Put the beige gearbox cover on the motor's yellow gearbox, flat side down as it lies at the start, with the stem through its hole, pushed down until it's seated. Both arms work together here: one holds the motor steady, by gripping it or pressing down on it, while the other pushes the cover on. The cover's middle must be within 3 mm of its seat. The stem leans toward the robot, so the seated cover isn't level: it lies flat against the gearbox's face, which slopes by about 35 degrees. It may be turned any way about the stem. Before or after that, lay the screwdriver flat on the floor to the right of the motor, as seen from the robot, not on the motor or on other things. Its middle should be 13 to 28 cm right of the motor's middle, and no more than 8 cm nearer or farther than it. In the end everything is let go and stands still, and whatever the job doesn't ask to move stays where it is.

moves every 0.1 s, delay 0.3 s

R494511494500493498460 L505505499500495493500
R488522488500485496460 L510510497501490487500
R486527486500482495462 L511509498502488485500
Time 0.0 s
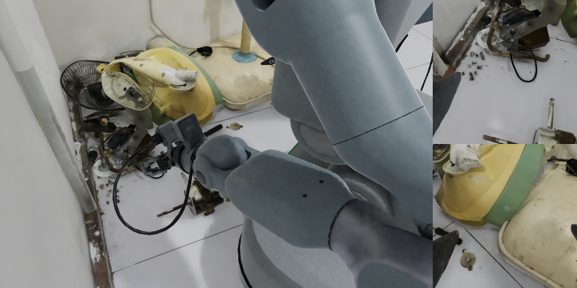C546 R539654500423556530535498594102e664566441 L464658394447559560574499567102e558580284

R486528487500482496481 L510509498501488485500e501506505
R486528486500482496493 L509509498501488485500e495507502
R486529488500482495500 L511509500501489485500
R485528487500482495500 L512510499501488485500
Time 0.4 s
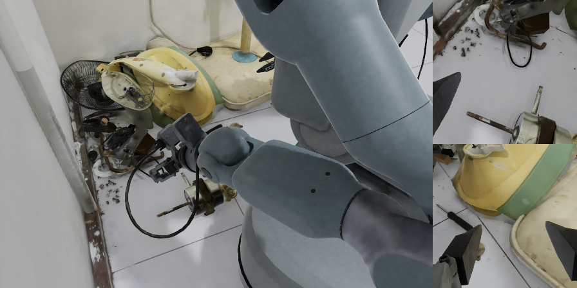C546 R534664494421560512513497599057e661568451 L469663392451570552560484578102e563582288

R485527488500482495500 L510509498501488485500e504510512
R486528488500482496500 L509509497501488485500e498510509
R486528490500483496500 L509509498501489485500
R488531491500486496500 L509509499501489486500
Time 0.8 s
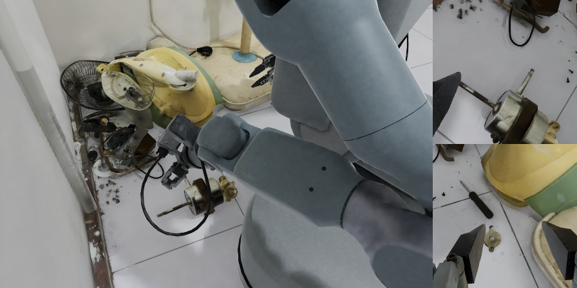C546 R528675487425565491486498599056e653574463 L474668391460580545540471587102e565585293

R488533492500488497500 L507508497500489487500e502510514
R491527493500492498500 L505506498500492491500e492507501
R493528496500494498500 L504507498500494492500
R494533495500493498500 L507508499501493490500
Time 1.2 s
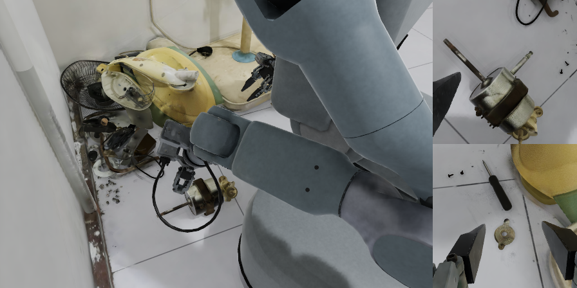C546 R524687482432569475465499594056e643583469 L479672390471587541519463591102e567589299

R494536495500493498500 L506508497500492490500e492507501
R496521498500496499500 L507509496500491488500e491508502
R499507501 L509511497501489486500
L509512496500488485500
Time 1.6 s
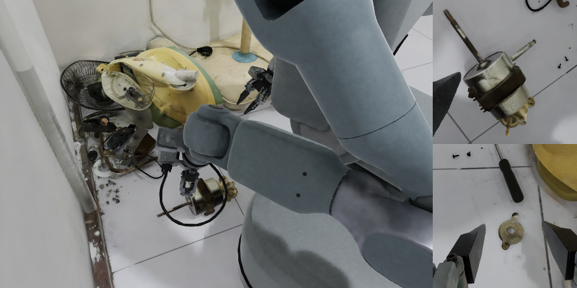C546 R521699480436570469456499590056e635590470 L482674389479590539505461592102e565592302

L510513496500488485500e493510508
L503508497500493492500e486505493
L503507496500494493500
L508507498500493490500
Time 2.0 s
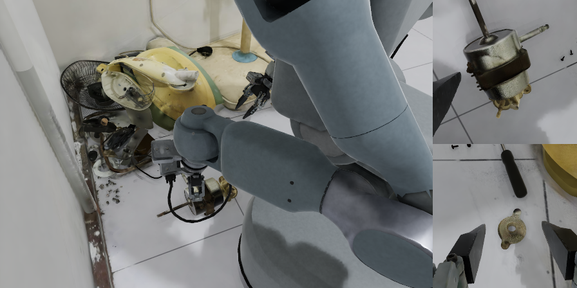C546 R521700480437571469455500589056e632592470 L486678389492592538484461591102e564595305

L506508497500492490500e485504492
L501505498500495495500e478500479
L502506496499498496500
L506505500500496494500
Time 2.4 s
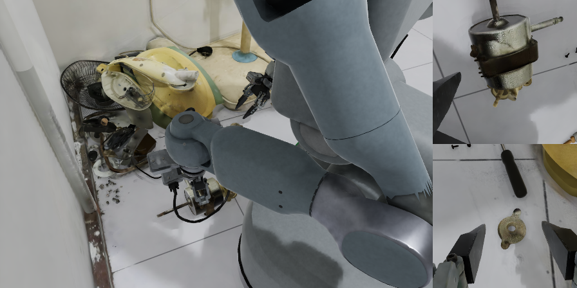C546 R521700480437571468455500589056e632592470 L489681388500593538470464588102e561597305

L505506498500495493500e483499487
L504505498500494493500e477498480
L503506496499496495500
L503503500500498497500
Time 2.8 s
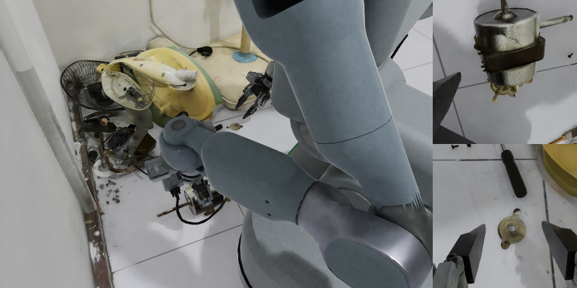C546 R521700480437571468455500589056e632592470 L491683388506592539460467585102e555598300

Le494499494
Le494498494
hold
hold
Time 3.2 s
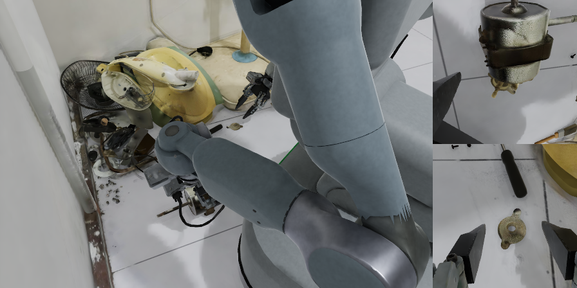C546 R521700480437571468455500589056e632592470 L492684387509592539455469584102e550597297

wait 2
R496509498 L507511507
R493517496 L514522514
R492517494 L517522515e489501495
R494516496 L514524514e482503493
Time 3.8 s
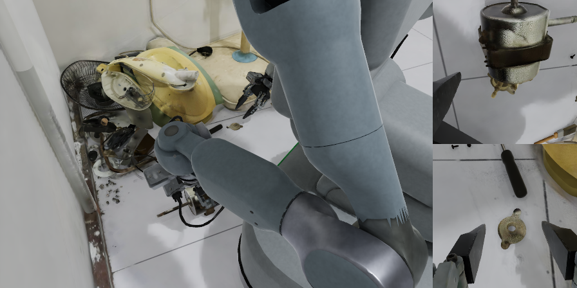C546 R521702480437571469455499589056e631593470 L492686387508592538455469584102e548598296

R494515499 L510528512500500500500
R495513499 L511526512
R497509499 L507522509e487506502
R498506500 L503519508e482505499
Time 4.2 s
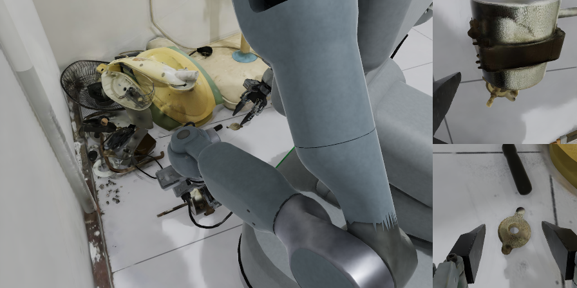C546 R518707478437571468455500589056e627596469 L496694393508592539455469584102e545599296

R498505500 L502517505
R498504501 L503514505
R498503501 L501511504
R499502500 L501508504e488502499
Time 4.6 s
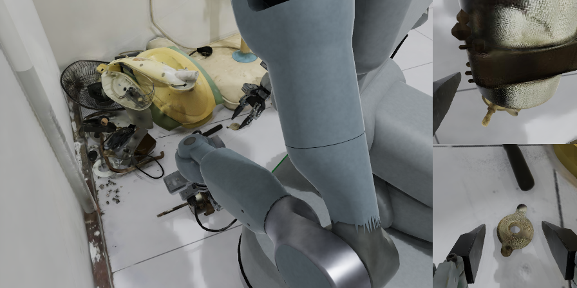C546 R518711478437571468455500589056e625599468 L498702397509592539454469583102e541601297

R499502499 L501507503e486501497
R499502500 L501505501
R499504500 L501503500
R498506500 L500501500
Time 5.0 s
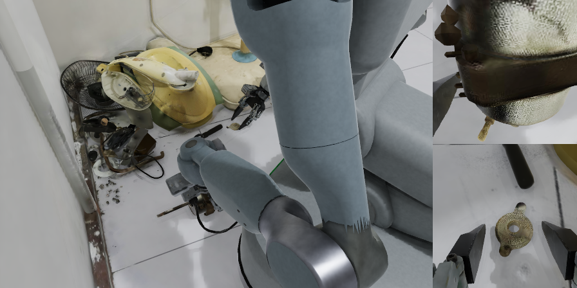C546 R517712478437571468455500589056e624599468 L499706398509592539454469583102e539603298

R498507499
R499504500 Le493499496
Le493499496
hold
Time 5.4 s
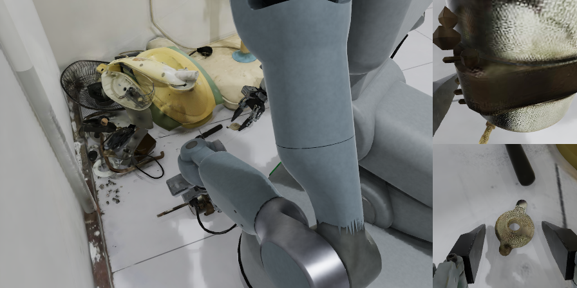C546 R517714478437571468455500589056e623600467 L499707399509592539454469583102e537603298

hold
hold
R500501500500501500472 L500500500500500500468
R500500500500501500472 L500500500500500500468
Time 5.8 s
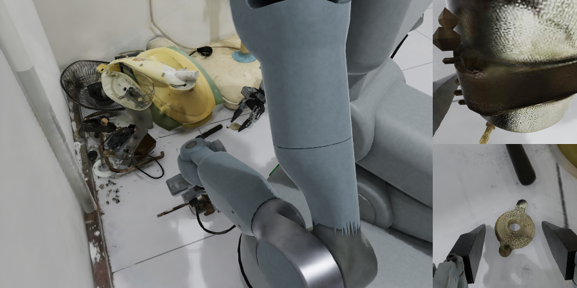C546 R517714478437570468455500589056e622600467 L499707398509592539454469583102e536603297

R501499500500500500479 L500500500500500500476
R501499501500500500492 L500500499499500500486
R501499501500500500492 L500500499499500500486
R501499501500500500492 L500500499500500500486
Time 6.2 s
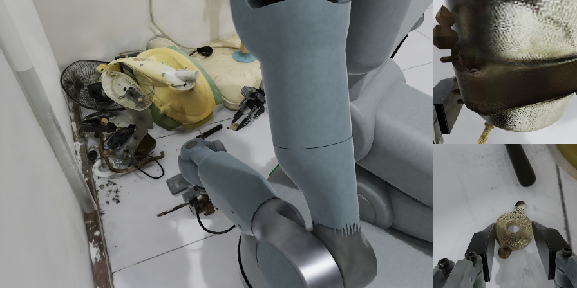C546 R517714478436570468455500589036e622600467 L499707399509592539454469583085e535603297

R501485496501499499490
R500472490502497499490
R497465488502496501490
R495471478505490501490
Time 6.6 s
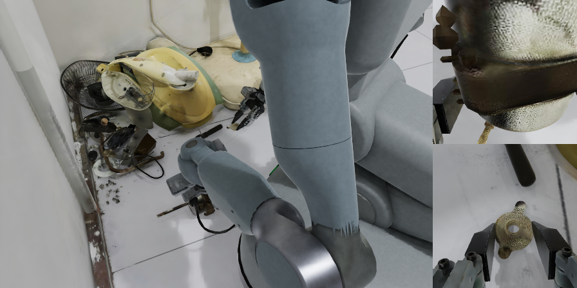C546 R518713477438571468455500589036e624599467 L499707399509592539454469583085e535603297

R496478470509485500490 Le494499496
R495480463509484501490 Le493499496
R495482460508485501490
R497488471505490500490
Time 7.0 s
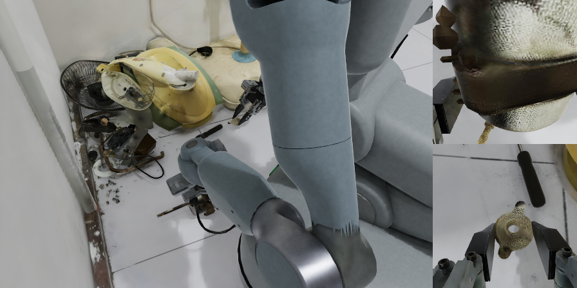C546 R517702471442574467444493583036e630594469 L499707399509592539454469583085e535603297

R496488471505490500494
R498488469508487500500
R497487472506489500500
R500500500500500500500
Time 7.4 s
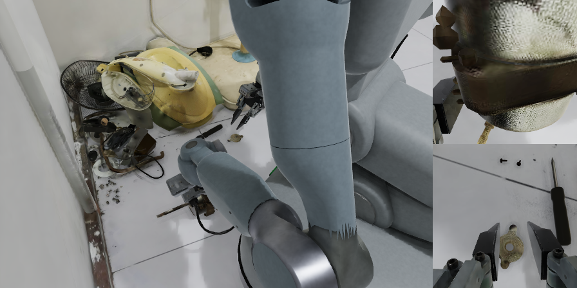C546 R516697460447577465432486572027e631592471 L499707398509592539454469583085e534602296

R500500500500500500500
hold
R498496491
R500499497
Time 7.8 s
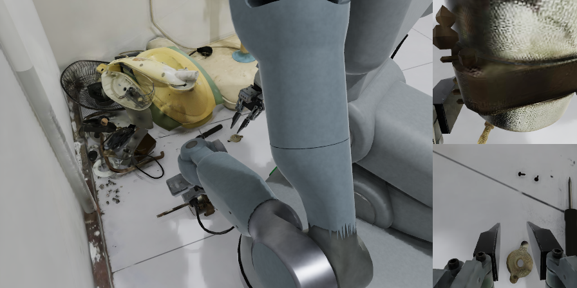C546 R516696455451580466427483566027e632591472 L499707398509592539454469583085e534602296

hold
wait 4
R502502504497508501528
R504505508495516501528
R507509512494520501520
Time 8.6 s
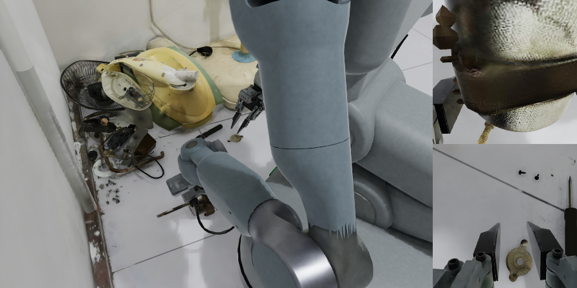C546 R516695453451580465426482564027e633591471 L499707398509592539454469583085e534602296

R507508512493520501505
R507508513494520501500
R506508513494520501500
R507508511494520501500
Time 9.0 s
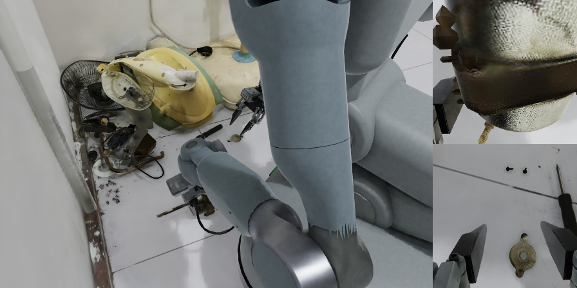C546 R517697456441576471444488582054e637591465 L499707398509592539454469583085e534602296

R507509512494520501500
R505509510493520501500
R504510510494520501500
R500517508497512501500
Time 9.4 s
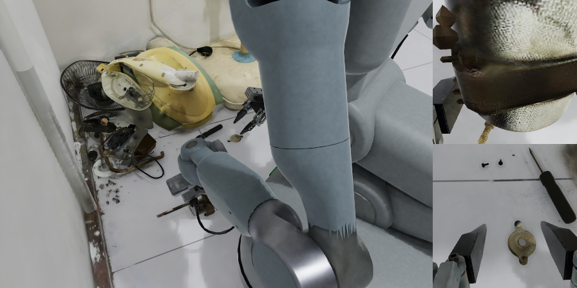C546 R518699459434572481466494594054e640592458 L499707398509592539454469583085e534602296

R497522505499504500500
R494521505
R495511503
R497510501
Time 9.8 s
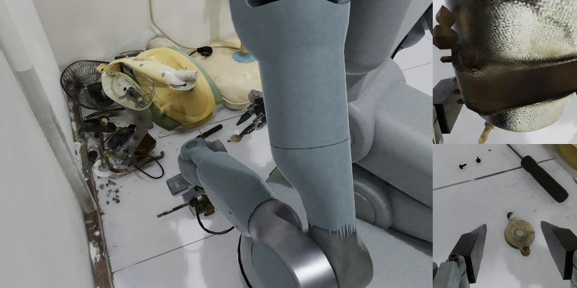C546 R519705462430571490486500599054e641596449 L499707398509592539454469583085e534602296

R498510501
R497511501
R498509501
R498508501
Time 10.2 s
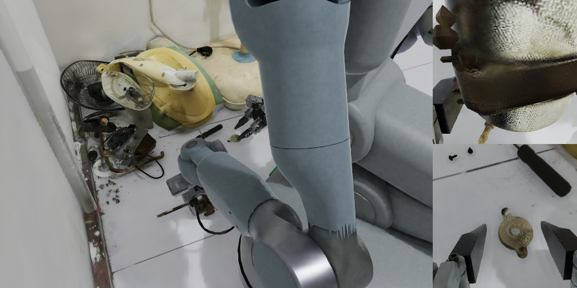C546 R517710462430571490486500599054e637599449 L499707398509592539454469583085e534602296

R499508501
R499508501
R500507501
R500504500
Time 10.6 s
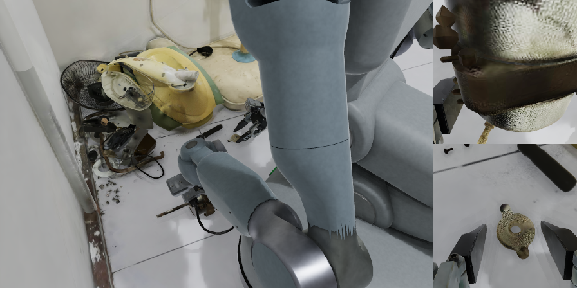C546 R517713462430571490486500599054e635600448 L499707398509592539454469583085e534602296

R500503500
R501502500
R501502500
R501502500
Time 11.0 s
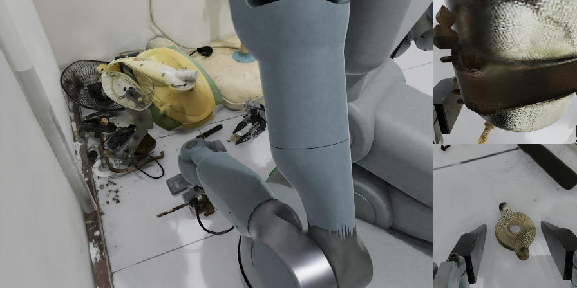C546 R516714463429570490486500599054e634601448 L499707398509592539454469583085e534602296

R501502501
R501502500
R501502500
R502501500500500499473
R502501501500500499473
R502501501500500500480
R502501502500500500491
R502501502500500499491
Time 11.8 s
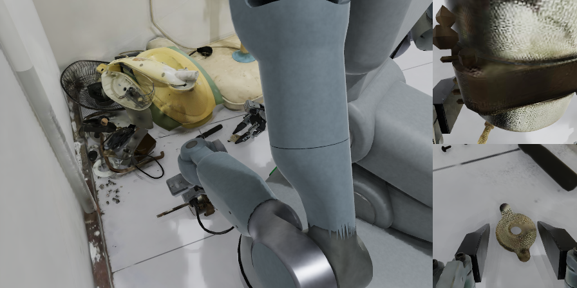C546 R516714462430570490486500599037e634601448 L499707398509592539454469583085e534602296

R502501502500500499491
R502501502
R502501502
R502501502
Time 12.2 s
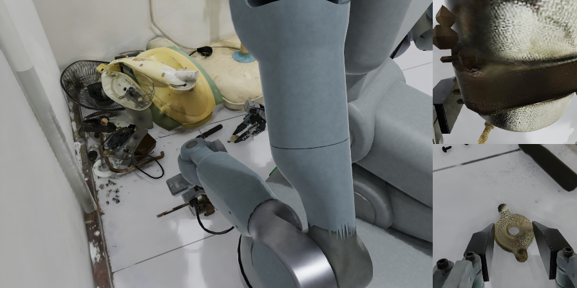C546 R516714462430570490486500599037e634601448 L499707398509592539454469583085e534602296

R501501502
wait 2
R502500501500501500514
R502500501500501500508
R503500501501500500505
R503499501
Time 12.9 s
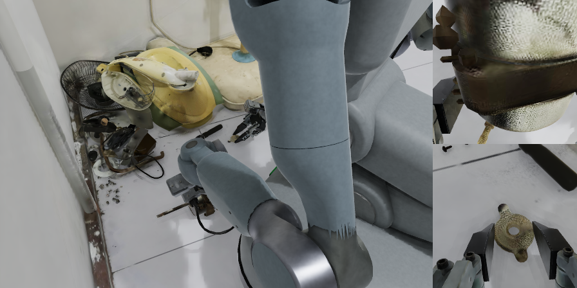C546 R516714462430570489485500599039e634601449 L499707398509592539454469583085e534602296

R502500500
hold
hold
hold
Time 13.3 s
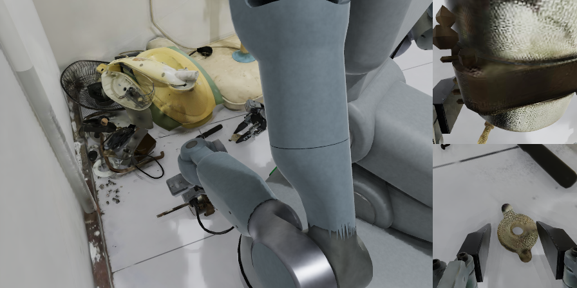C546 R517714463430570490485500599045e634601449 L499707398509592539454469583085e534602296

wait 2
R500499500500500500510
R500497501500500500510
R500496501499500500507
R500495503
R499496503
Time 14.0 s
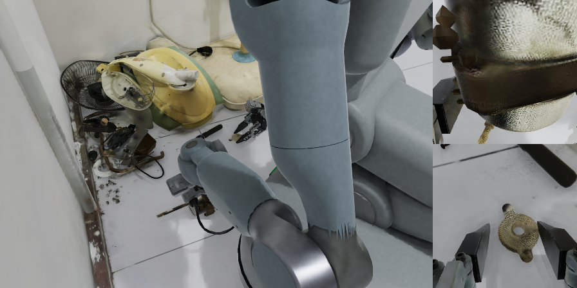C546 R517714463430571490486500599050e635600449 L499707398509592539454469583085e534602296

R498497501
R497497500
R497497500
R497497500
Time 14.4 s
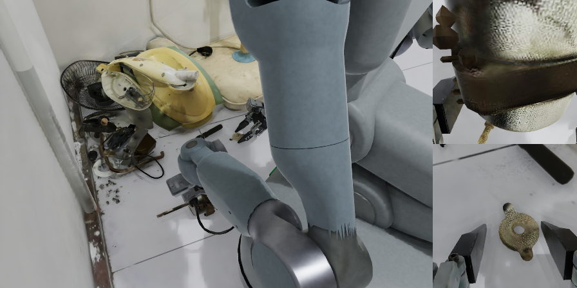C546 R518713464430571490486500599054e635600449 L499707398509592539454469583085e534602296

R498497500
R499498500
hold
hold
hold
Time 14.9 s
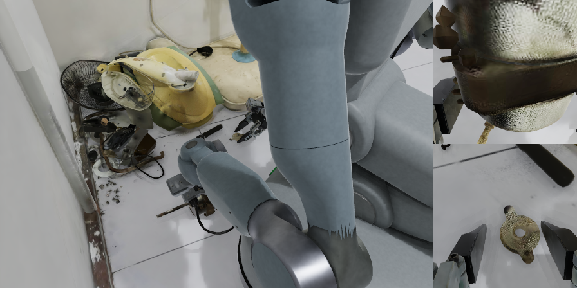C546 R518713463430571490486500599054e635600449 L499707398509592539454469583085e534602296

R502501502
R503502505
R503502505
R502503503
R500503501
R500503500
hold
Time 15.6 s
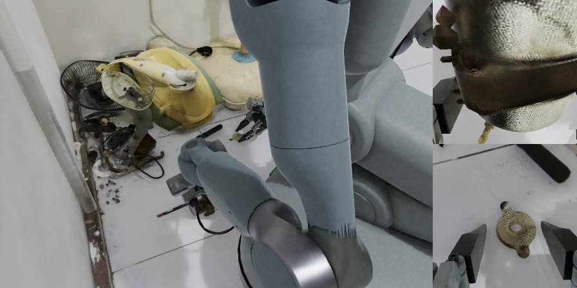C546 R519713465430571489486500599054e635600449 L499707398509592539454469583085e534602296

R499501498
R499501498
R499501498
R499501498
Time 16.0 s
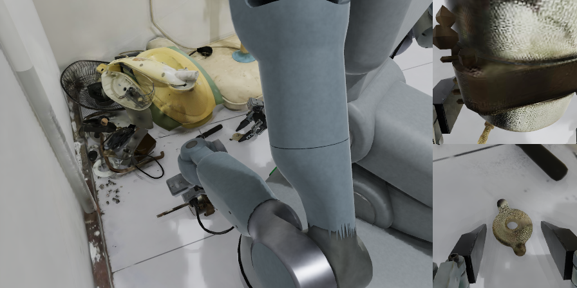C546 R519714465430570490486500599054e635600450 L499707398509592539454469583085e534602296

hold
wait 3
R501500500500500500473
R501500500500500500473
R500500500500500500480
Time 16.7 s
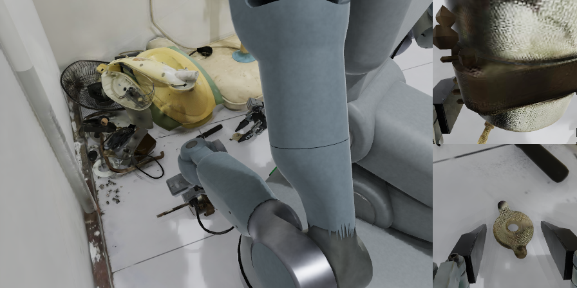C546 R518714465430570490486500599054e635600449 L499707398509592539454469583085e534602296

R501501500500500500491
R501501500500500500491
R501501500500500500491
hold
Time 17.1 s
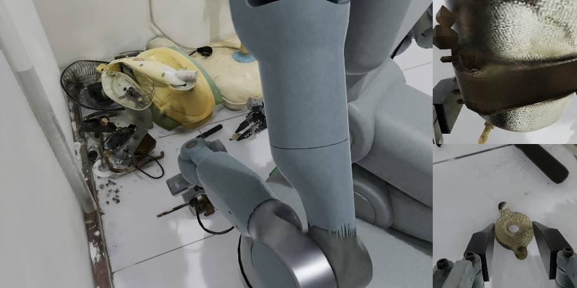C546 R518714465429570490486500599037e635599450 L499707398509592539454469583085e534602296

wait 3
R500480492502497499490
R500460485504493499490
R496459480507487500490
R494471480509483500490
R496481475509481499490
R496482473508481499490
R495482472508481500490
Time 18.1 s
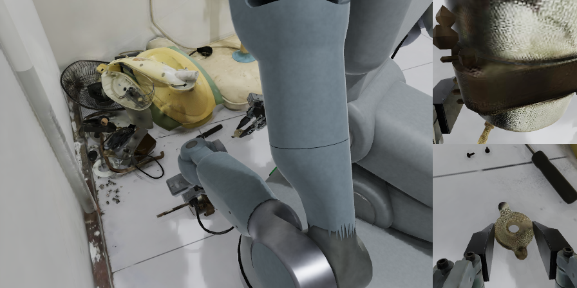C546 R519703457434574485470493595037e640594454 L499707398509592539454469583085e534602296

R495482472509481500490
R495483472509481499490
R495482471508481499490
R494482472508481499490
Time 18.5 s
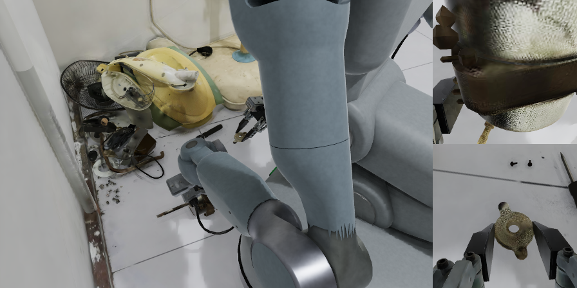C546 R519698447441578478446482582037e640592460 L499707398509592539454469583085e534602296

R495483472509481499490
R495485471508481500490
R496487469508481500490
R496491470509482499490
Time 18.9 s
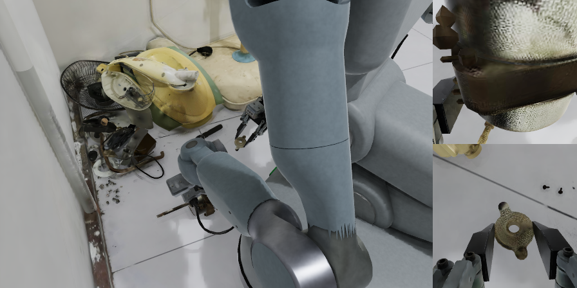C546 R519694437450582474428476565037e637591465 L499707398509592539454469583085e534602296

R495491468508482499490
R494491466507481499490
R495491467508481499490
R494492470507483499490
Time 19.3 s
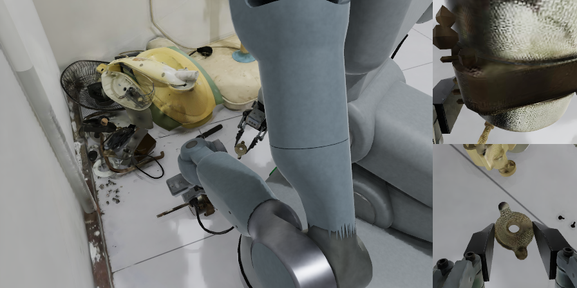C546 R519691424460588473412472537037e630594469 L499707398509592539454469583085e534602296

R495493473506485500490
R496494480505488500490
R498495487502493500490
R496496490502495500490
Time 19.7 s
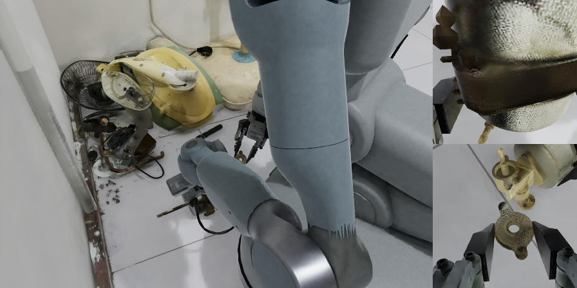C546 R518689413469591474405471511037e622599469 L499707398509592539454469583085e534602296

R497497492503494500490
R497496489502494500490
R498497492502495500490
R498497492502495500490e495505494
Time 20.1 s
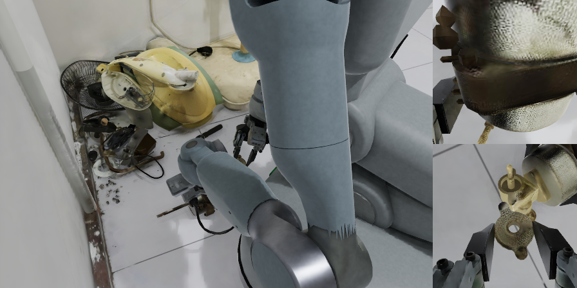C546 R518688408472593475404472501037e617602469 L499707398509592539454469583085e534602296

R498497492502495500490e495505494
R498497491501495500490
R499498494501497500490
R498498498
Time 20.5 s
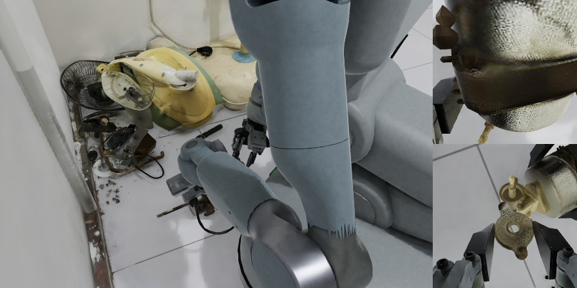C546 R517688406474594477404472495037e614603468 L499707398509592539454469583085e534602296

hold
R499498500
R498499501
R499499501
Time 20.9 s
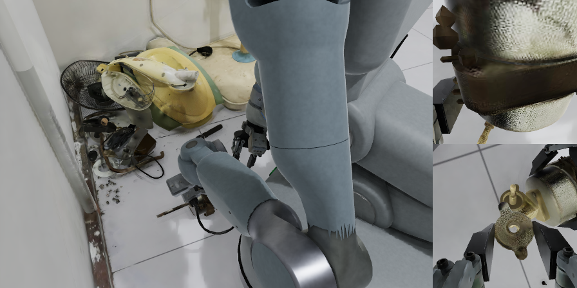C546 R517687403475594477404473491037e612605466 L499707398509592539454469583085e534602296

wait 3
R498507488
R497512479
R499513475
R501512481
R500511485499500499490
R499509486
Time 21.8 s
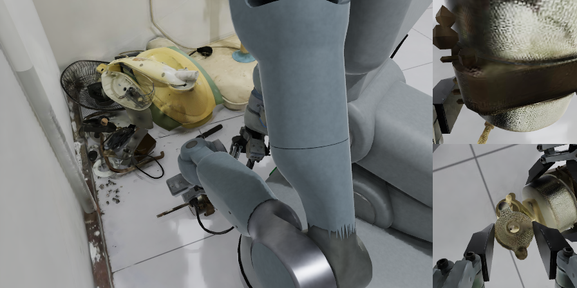C546 R516690398475594477404472491037e610607464 L499707398509592539454469583085e534602296

R499508489e500506486
R500506490e502505486
R501506492
R500506496
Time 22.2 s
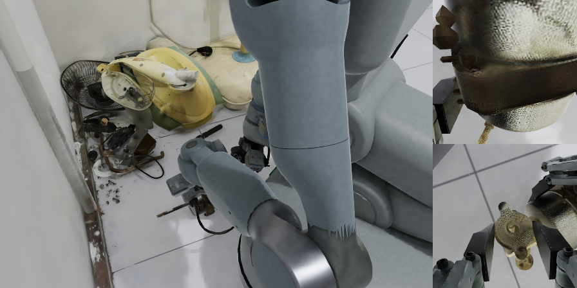C546 R515693394475594476404473491037e609609460 L499707398509592539454469583085e534602296

R499507500
R498508501
R498506501
R499502500
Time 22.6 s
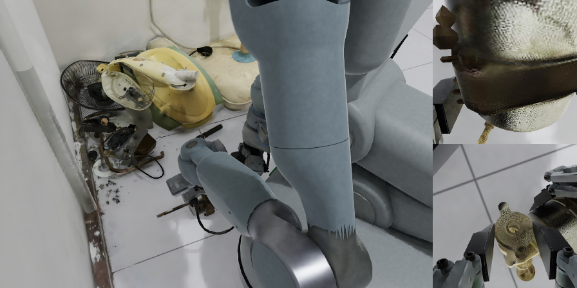C546 R515695391476594476404473491037e609610457 L499707398509592539454469583085e534602296

hold
hold
hold
R499502501
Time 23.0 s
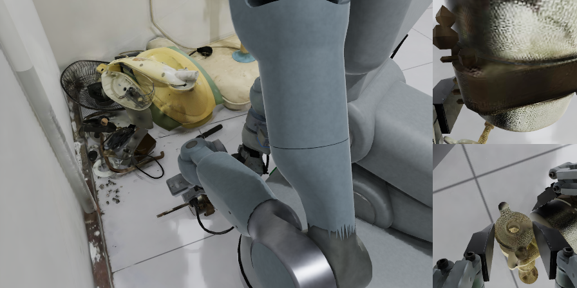C546 R515697392476594476404473491037e609610456 L499707398509592539454469583085e534602296

R498504502
R498505503
R498504503
R499502501
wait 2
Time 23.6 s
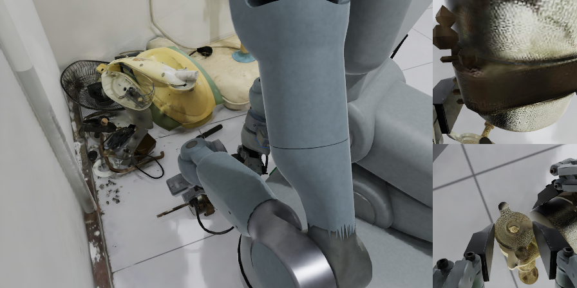C546 R514698393476594476404473491037e608611456 L499707398509592539454469583085e534602296

hold
R499503501
R498505502
R498506504
R497506504
R498505504
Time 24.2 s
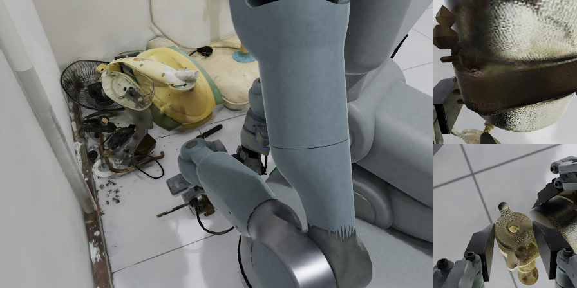C546 R514699393476594476404473491037e608611456 L499707398509592539454469583085e534602296

R498505504
R498505504
R498505504
R498505504
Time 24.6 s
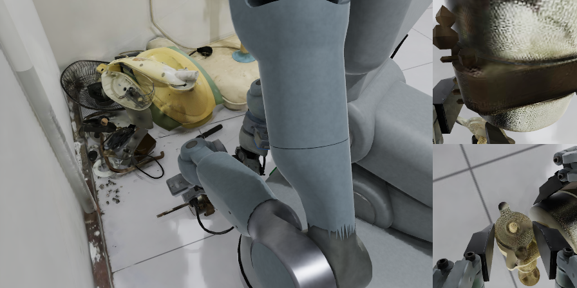C546 R513701394476594476404473491037e608611456 L499707398509592539454469583085e534602296

R498506505
R499504504
R499503503
R499503503
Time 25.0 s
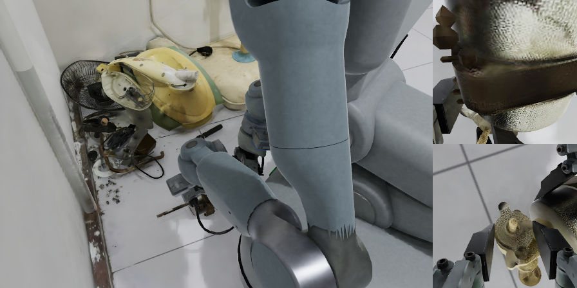C546 R513703395476594476404473491037e607611457 L499707398509592539454469583085e534602296

R500504505
R500504505
R501503504
R501502504
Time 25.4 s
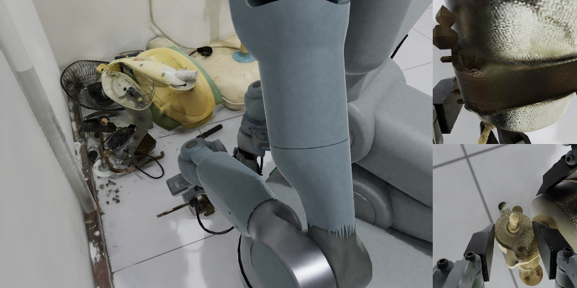C546 R512705396476594476404473491037e607611457 L499707398509592539454469583085e534602296

R501502504
R501502504
R501501504
R501501503
R500500500
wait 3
R501500500500500500514
R501499500500500500508
R502498499500500500505
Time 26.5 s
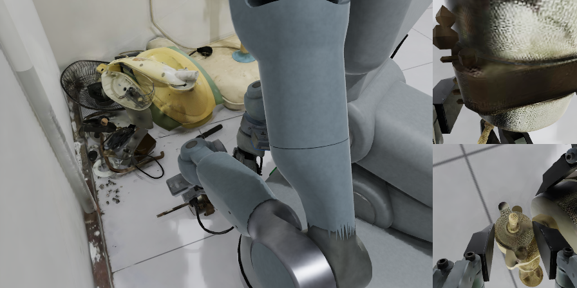C546 R512705396476594476404473491037e607611457 L499707399509592539454469583085e534602296

R503497498
R506479505499501500500
R510461512498503500500
R502464522495508502500
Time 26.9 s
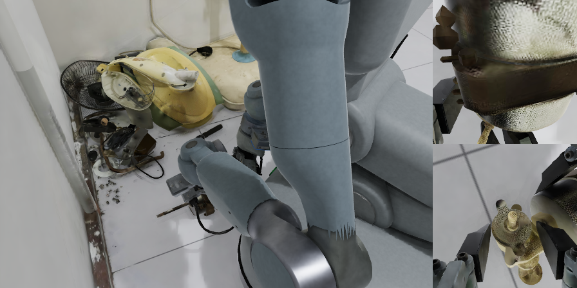C546 R512704397475594476404473491045e608610458 L499707399509592539454469583085e534602296

R494477527493512503500
R495490526495511503500
R494493526495510502500
R494493527494511502500
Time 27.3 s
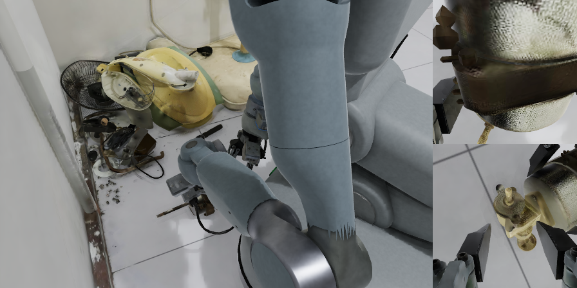C546 R514694406472593474404472503045e614606463 L499707399509592539454469583085e534602296

R491494533495511502500
R492495532495511502500
R491496532495512502500
R494497533495511502500
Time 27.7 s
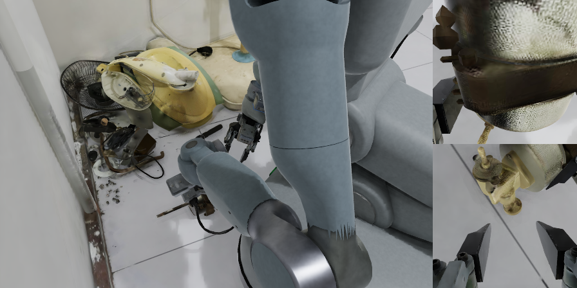C546 R511692416466590473406470517045e620603465 L499707399509592539454469583085e534602296

R493499533495511502500
R493501534495512502500
R493502532495512502500
R494504533495512501500
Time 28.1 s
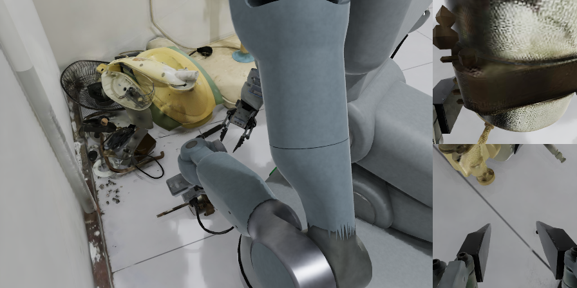C546 R508690431459587473412470536045e624600466 L499707399509592539454469583085e534602296

R493504534494512502500
R492504533495511502500
R493506533495512501500
R492505532494512502500
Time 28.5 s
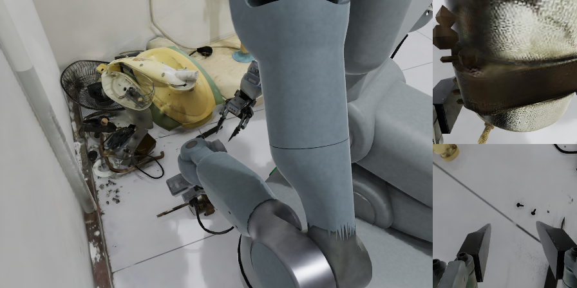C546 R504691445452584474420471553045e626599466 L499707399509592539454469583085e534602296

R492504529495511502500
R494508523496508501500
R493509515497505502500
R493508512498504502500
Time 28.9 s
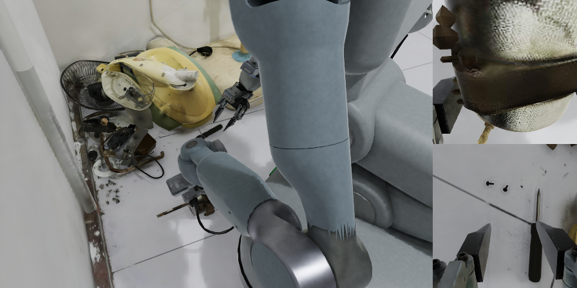C546 R502693459447582477430474566045e625599465 L499707399509592539454469583085e534602296

R494506509498504501500
R494504506498503501500
R494503504
R495502504
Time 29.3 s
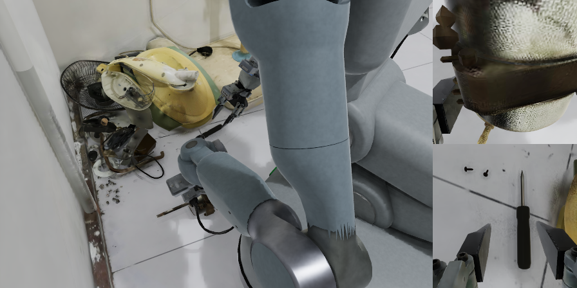C546 R501697464445581478435475571045e624601465 L499707399509592539454469583085e534602296

R495502503499502501500
R495502503
R495502502498502501500
R496500501
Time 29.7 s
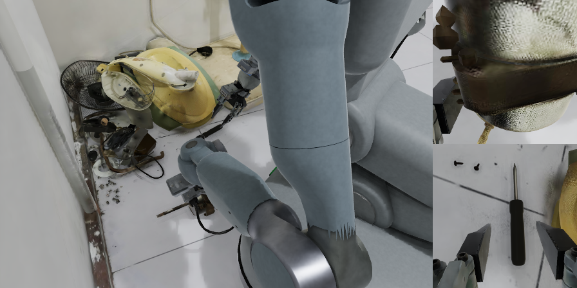C546 R500699467445580478436475573045e622601465 L499707399509592539454469583085e534602296

R496499498
R497498496
R497498496
R497498496
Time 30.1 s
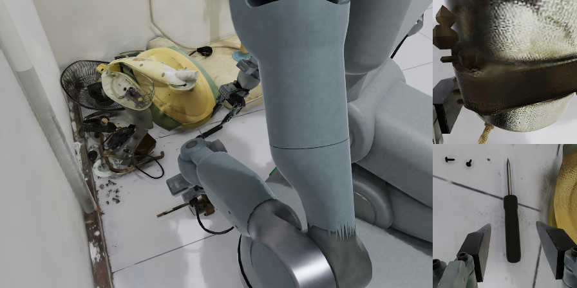C546 R500700469444580479438476574045e622602464 L499707399509592539454469583085e534602296

R497498496
R498499497
R499499498
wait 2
R494514499500500500490 L500500499500500500517
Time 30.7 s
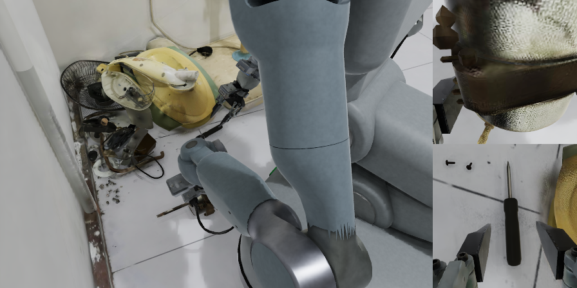C546 R499700468444580478438476574045e621602464 L499707399509592539454469583085e534602296

R490528499500499500490 L500500499500500500517
R492535501500499500492 L500500500500500500515
R496535506 L500500500500500500505
R500522506 L499486494
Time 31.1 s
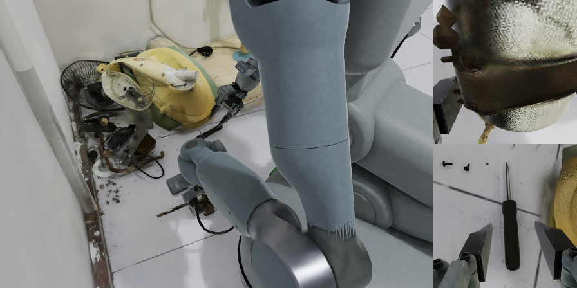C546 R496704467443579478437476574037e618604463 L499707398509592539454469583096e534602296

R501509503 L497472488
R501502502 L495466487
L496474492
L497478493
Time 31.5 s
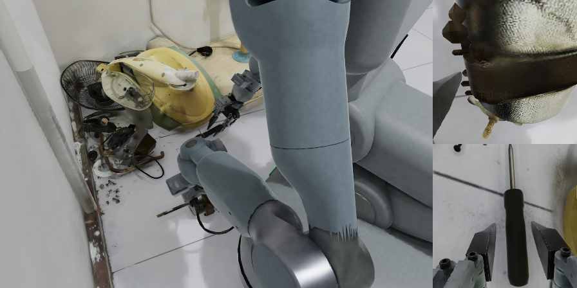C546 R495713469443579478437476574035e613607462 L499703396510592538454470584101e534600294

L498480493
L497481494
L498484495
L498487496
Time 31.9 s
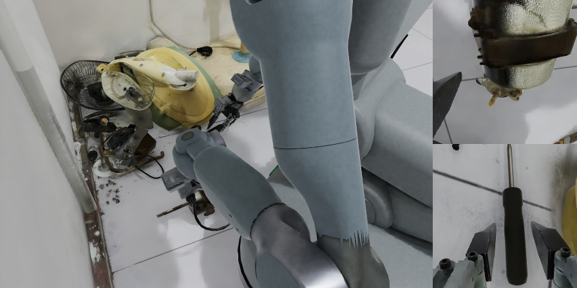C546 R495713469443579478437476574035e612607462 L498693392509592538454470584101e534596288

L498490496
L499492497
L499492497
L499492498
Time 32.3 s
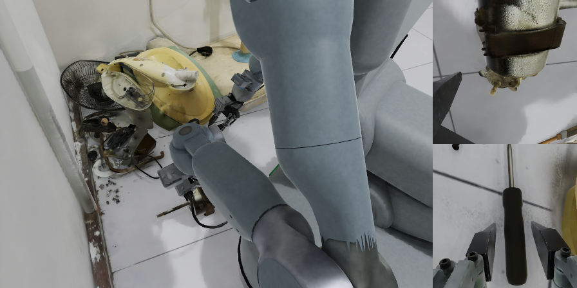C546 R495713469443579478437476574035e612607462 L498688390509592539455469584101e534593286

L498492498
L499495498
L499497499
hold
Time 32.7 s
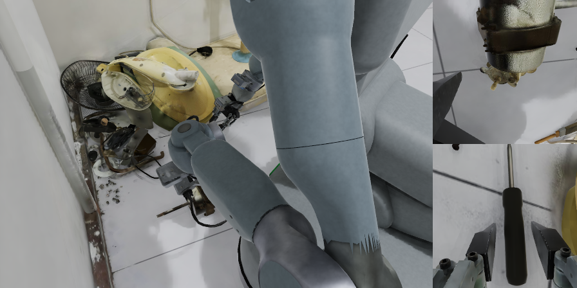C546 R495713469443579478437475574035e612607462 L497685389509592539455469584101e534592284

hold
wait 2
R500500500500500500475
R500501500500500500475
R499500500500501500483
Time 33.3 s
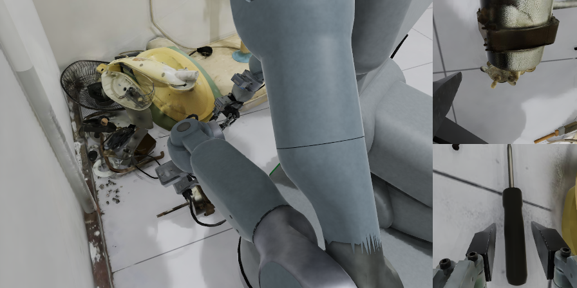C546 R495713469443579478437475574035e612607462 L497685389509592539454469584101e534592284

R499500500500501500492
R508485491500500500492
R517470483500500500492
R524474476
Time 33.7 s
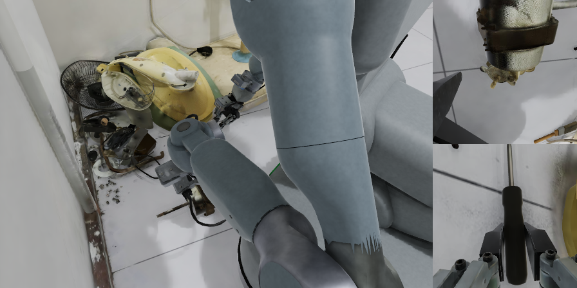C546 R495713469443579478437475574019e615606462 L497685389509592539454469583101e534592284

R525485474
R526493475
R527496477
R527497477
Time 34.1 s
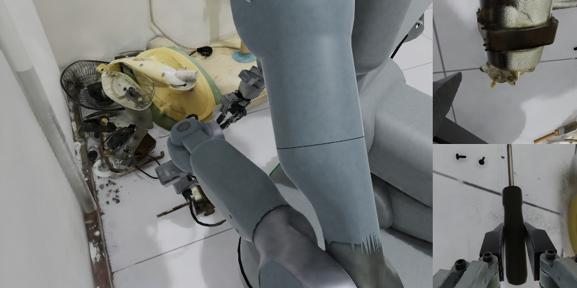C546 R503705461443579478438475574019e624603461 L497685389509592539454469583101e534592284

R529499474
R519499483
R517502486
R517504487
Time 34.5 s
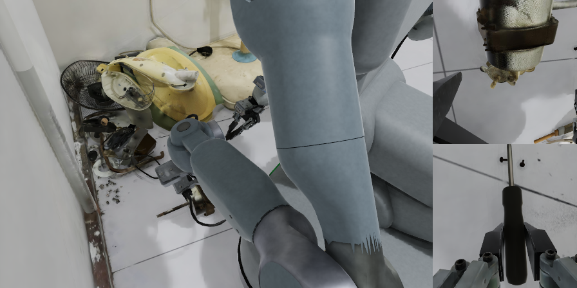C546 R512704453443579478438475574019e632599457 L497685389509592539454469583101e534592284

R520506483
R515504487
R508506493
R505509496
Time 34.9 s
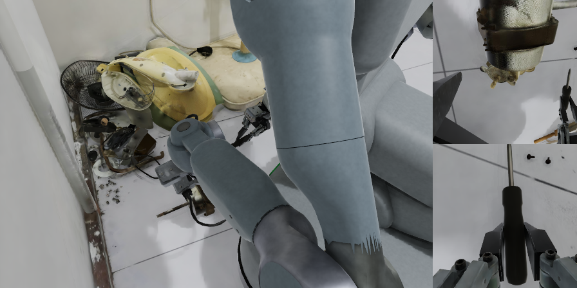C546 R520706446443579478438476574019e637596455 L497685389509592539454469583101e534592284

R505510497
R503508496
R502507497
R502507497
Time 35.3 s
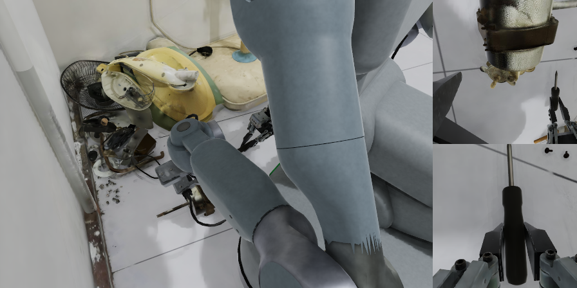C546 R523709443443579478437476574019e639596453 L497685389509592539454469583101e534592284

R502507497
R502506498
R500503499
hold
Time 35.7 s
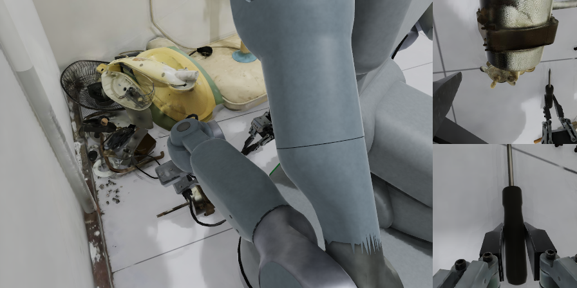C546 R524712442443579478437476574019e638596452 L497685389509592539454469583101e534592284

hold
hold
hold
R499499500500500500516
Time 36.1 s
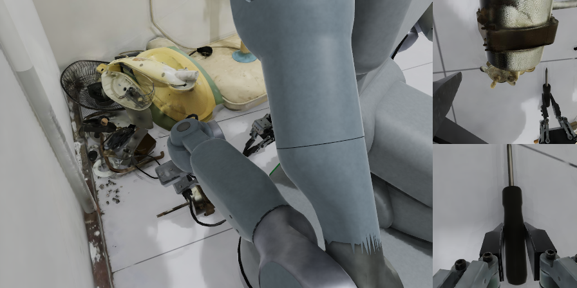C546 R525713442443580478437476574019e638597452 L497685389509592539454469583101e534592284

R500500500500500500516
R500500500500500500513
hold
hold
hold
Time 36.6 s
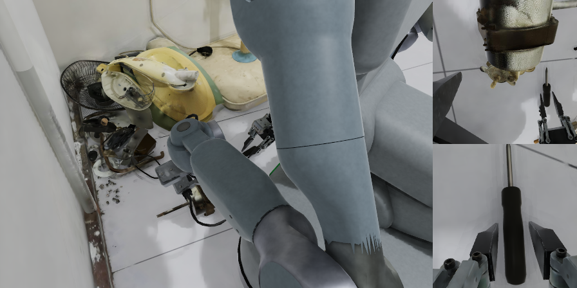C546 R524713442443579478437476574032e638597452 L497685389509592539454469583101e534592284

hold
R503489498
R506478497
R511463497
R513454497
R514446495
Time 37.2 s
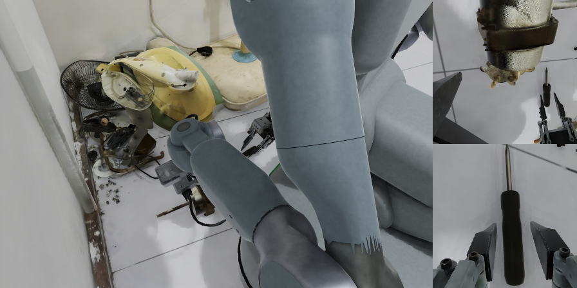C546 R525709441443579478438476574034e641594453 L497685389509592539454469583101e534592284

R514443493
R509464495
R502486497
hold
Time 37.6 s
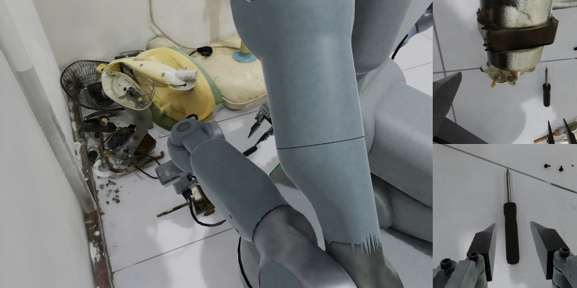C546 R530693440443580479438476574034e648585455 L497685389509592539454469583101e534592284

R502500502
R502500502
R501500502
hold
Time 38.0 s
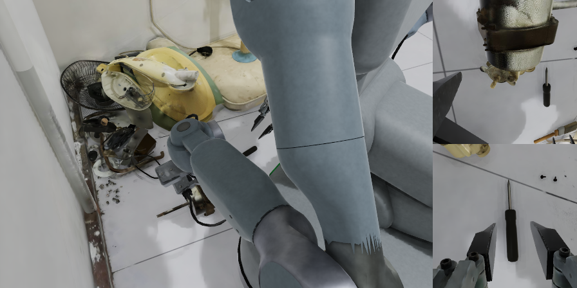C546 R531686439443579478438475574034e652580457 L497685389509592539454469583101e534592284

hold
hold
hold
hold
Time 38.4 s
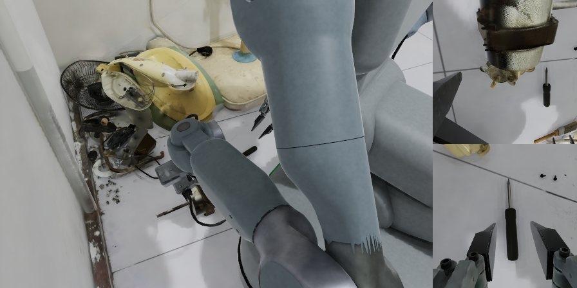C546 R531686439443579478438476574034e652580457 L497685389509592539454469583101e534592284

hold
hold
hold
hold
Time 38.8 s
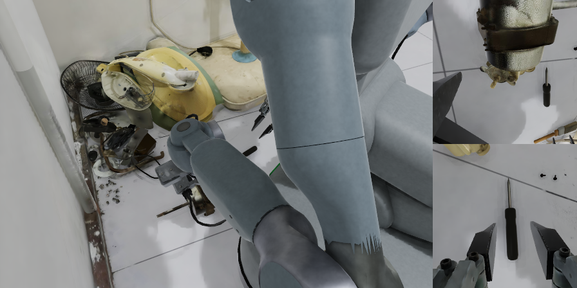C546 R531686439443579478437476574034e652580457 L497685389509592539454469583101e534592284

hold
hold
hold
hold
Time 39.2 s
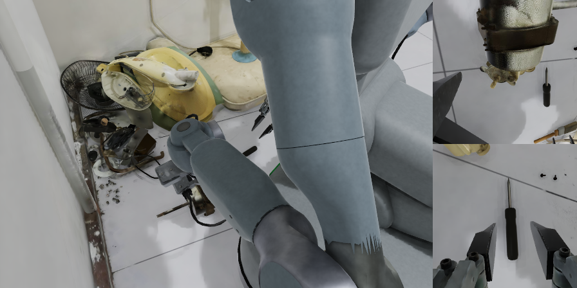C546 R531686439443579478437476574034e652580457 L497685389509592539454469583101e534592284

done
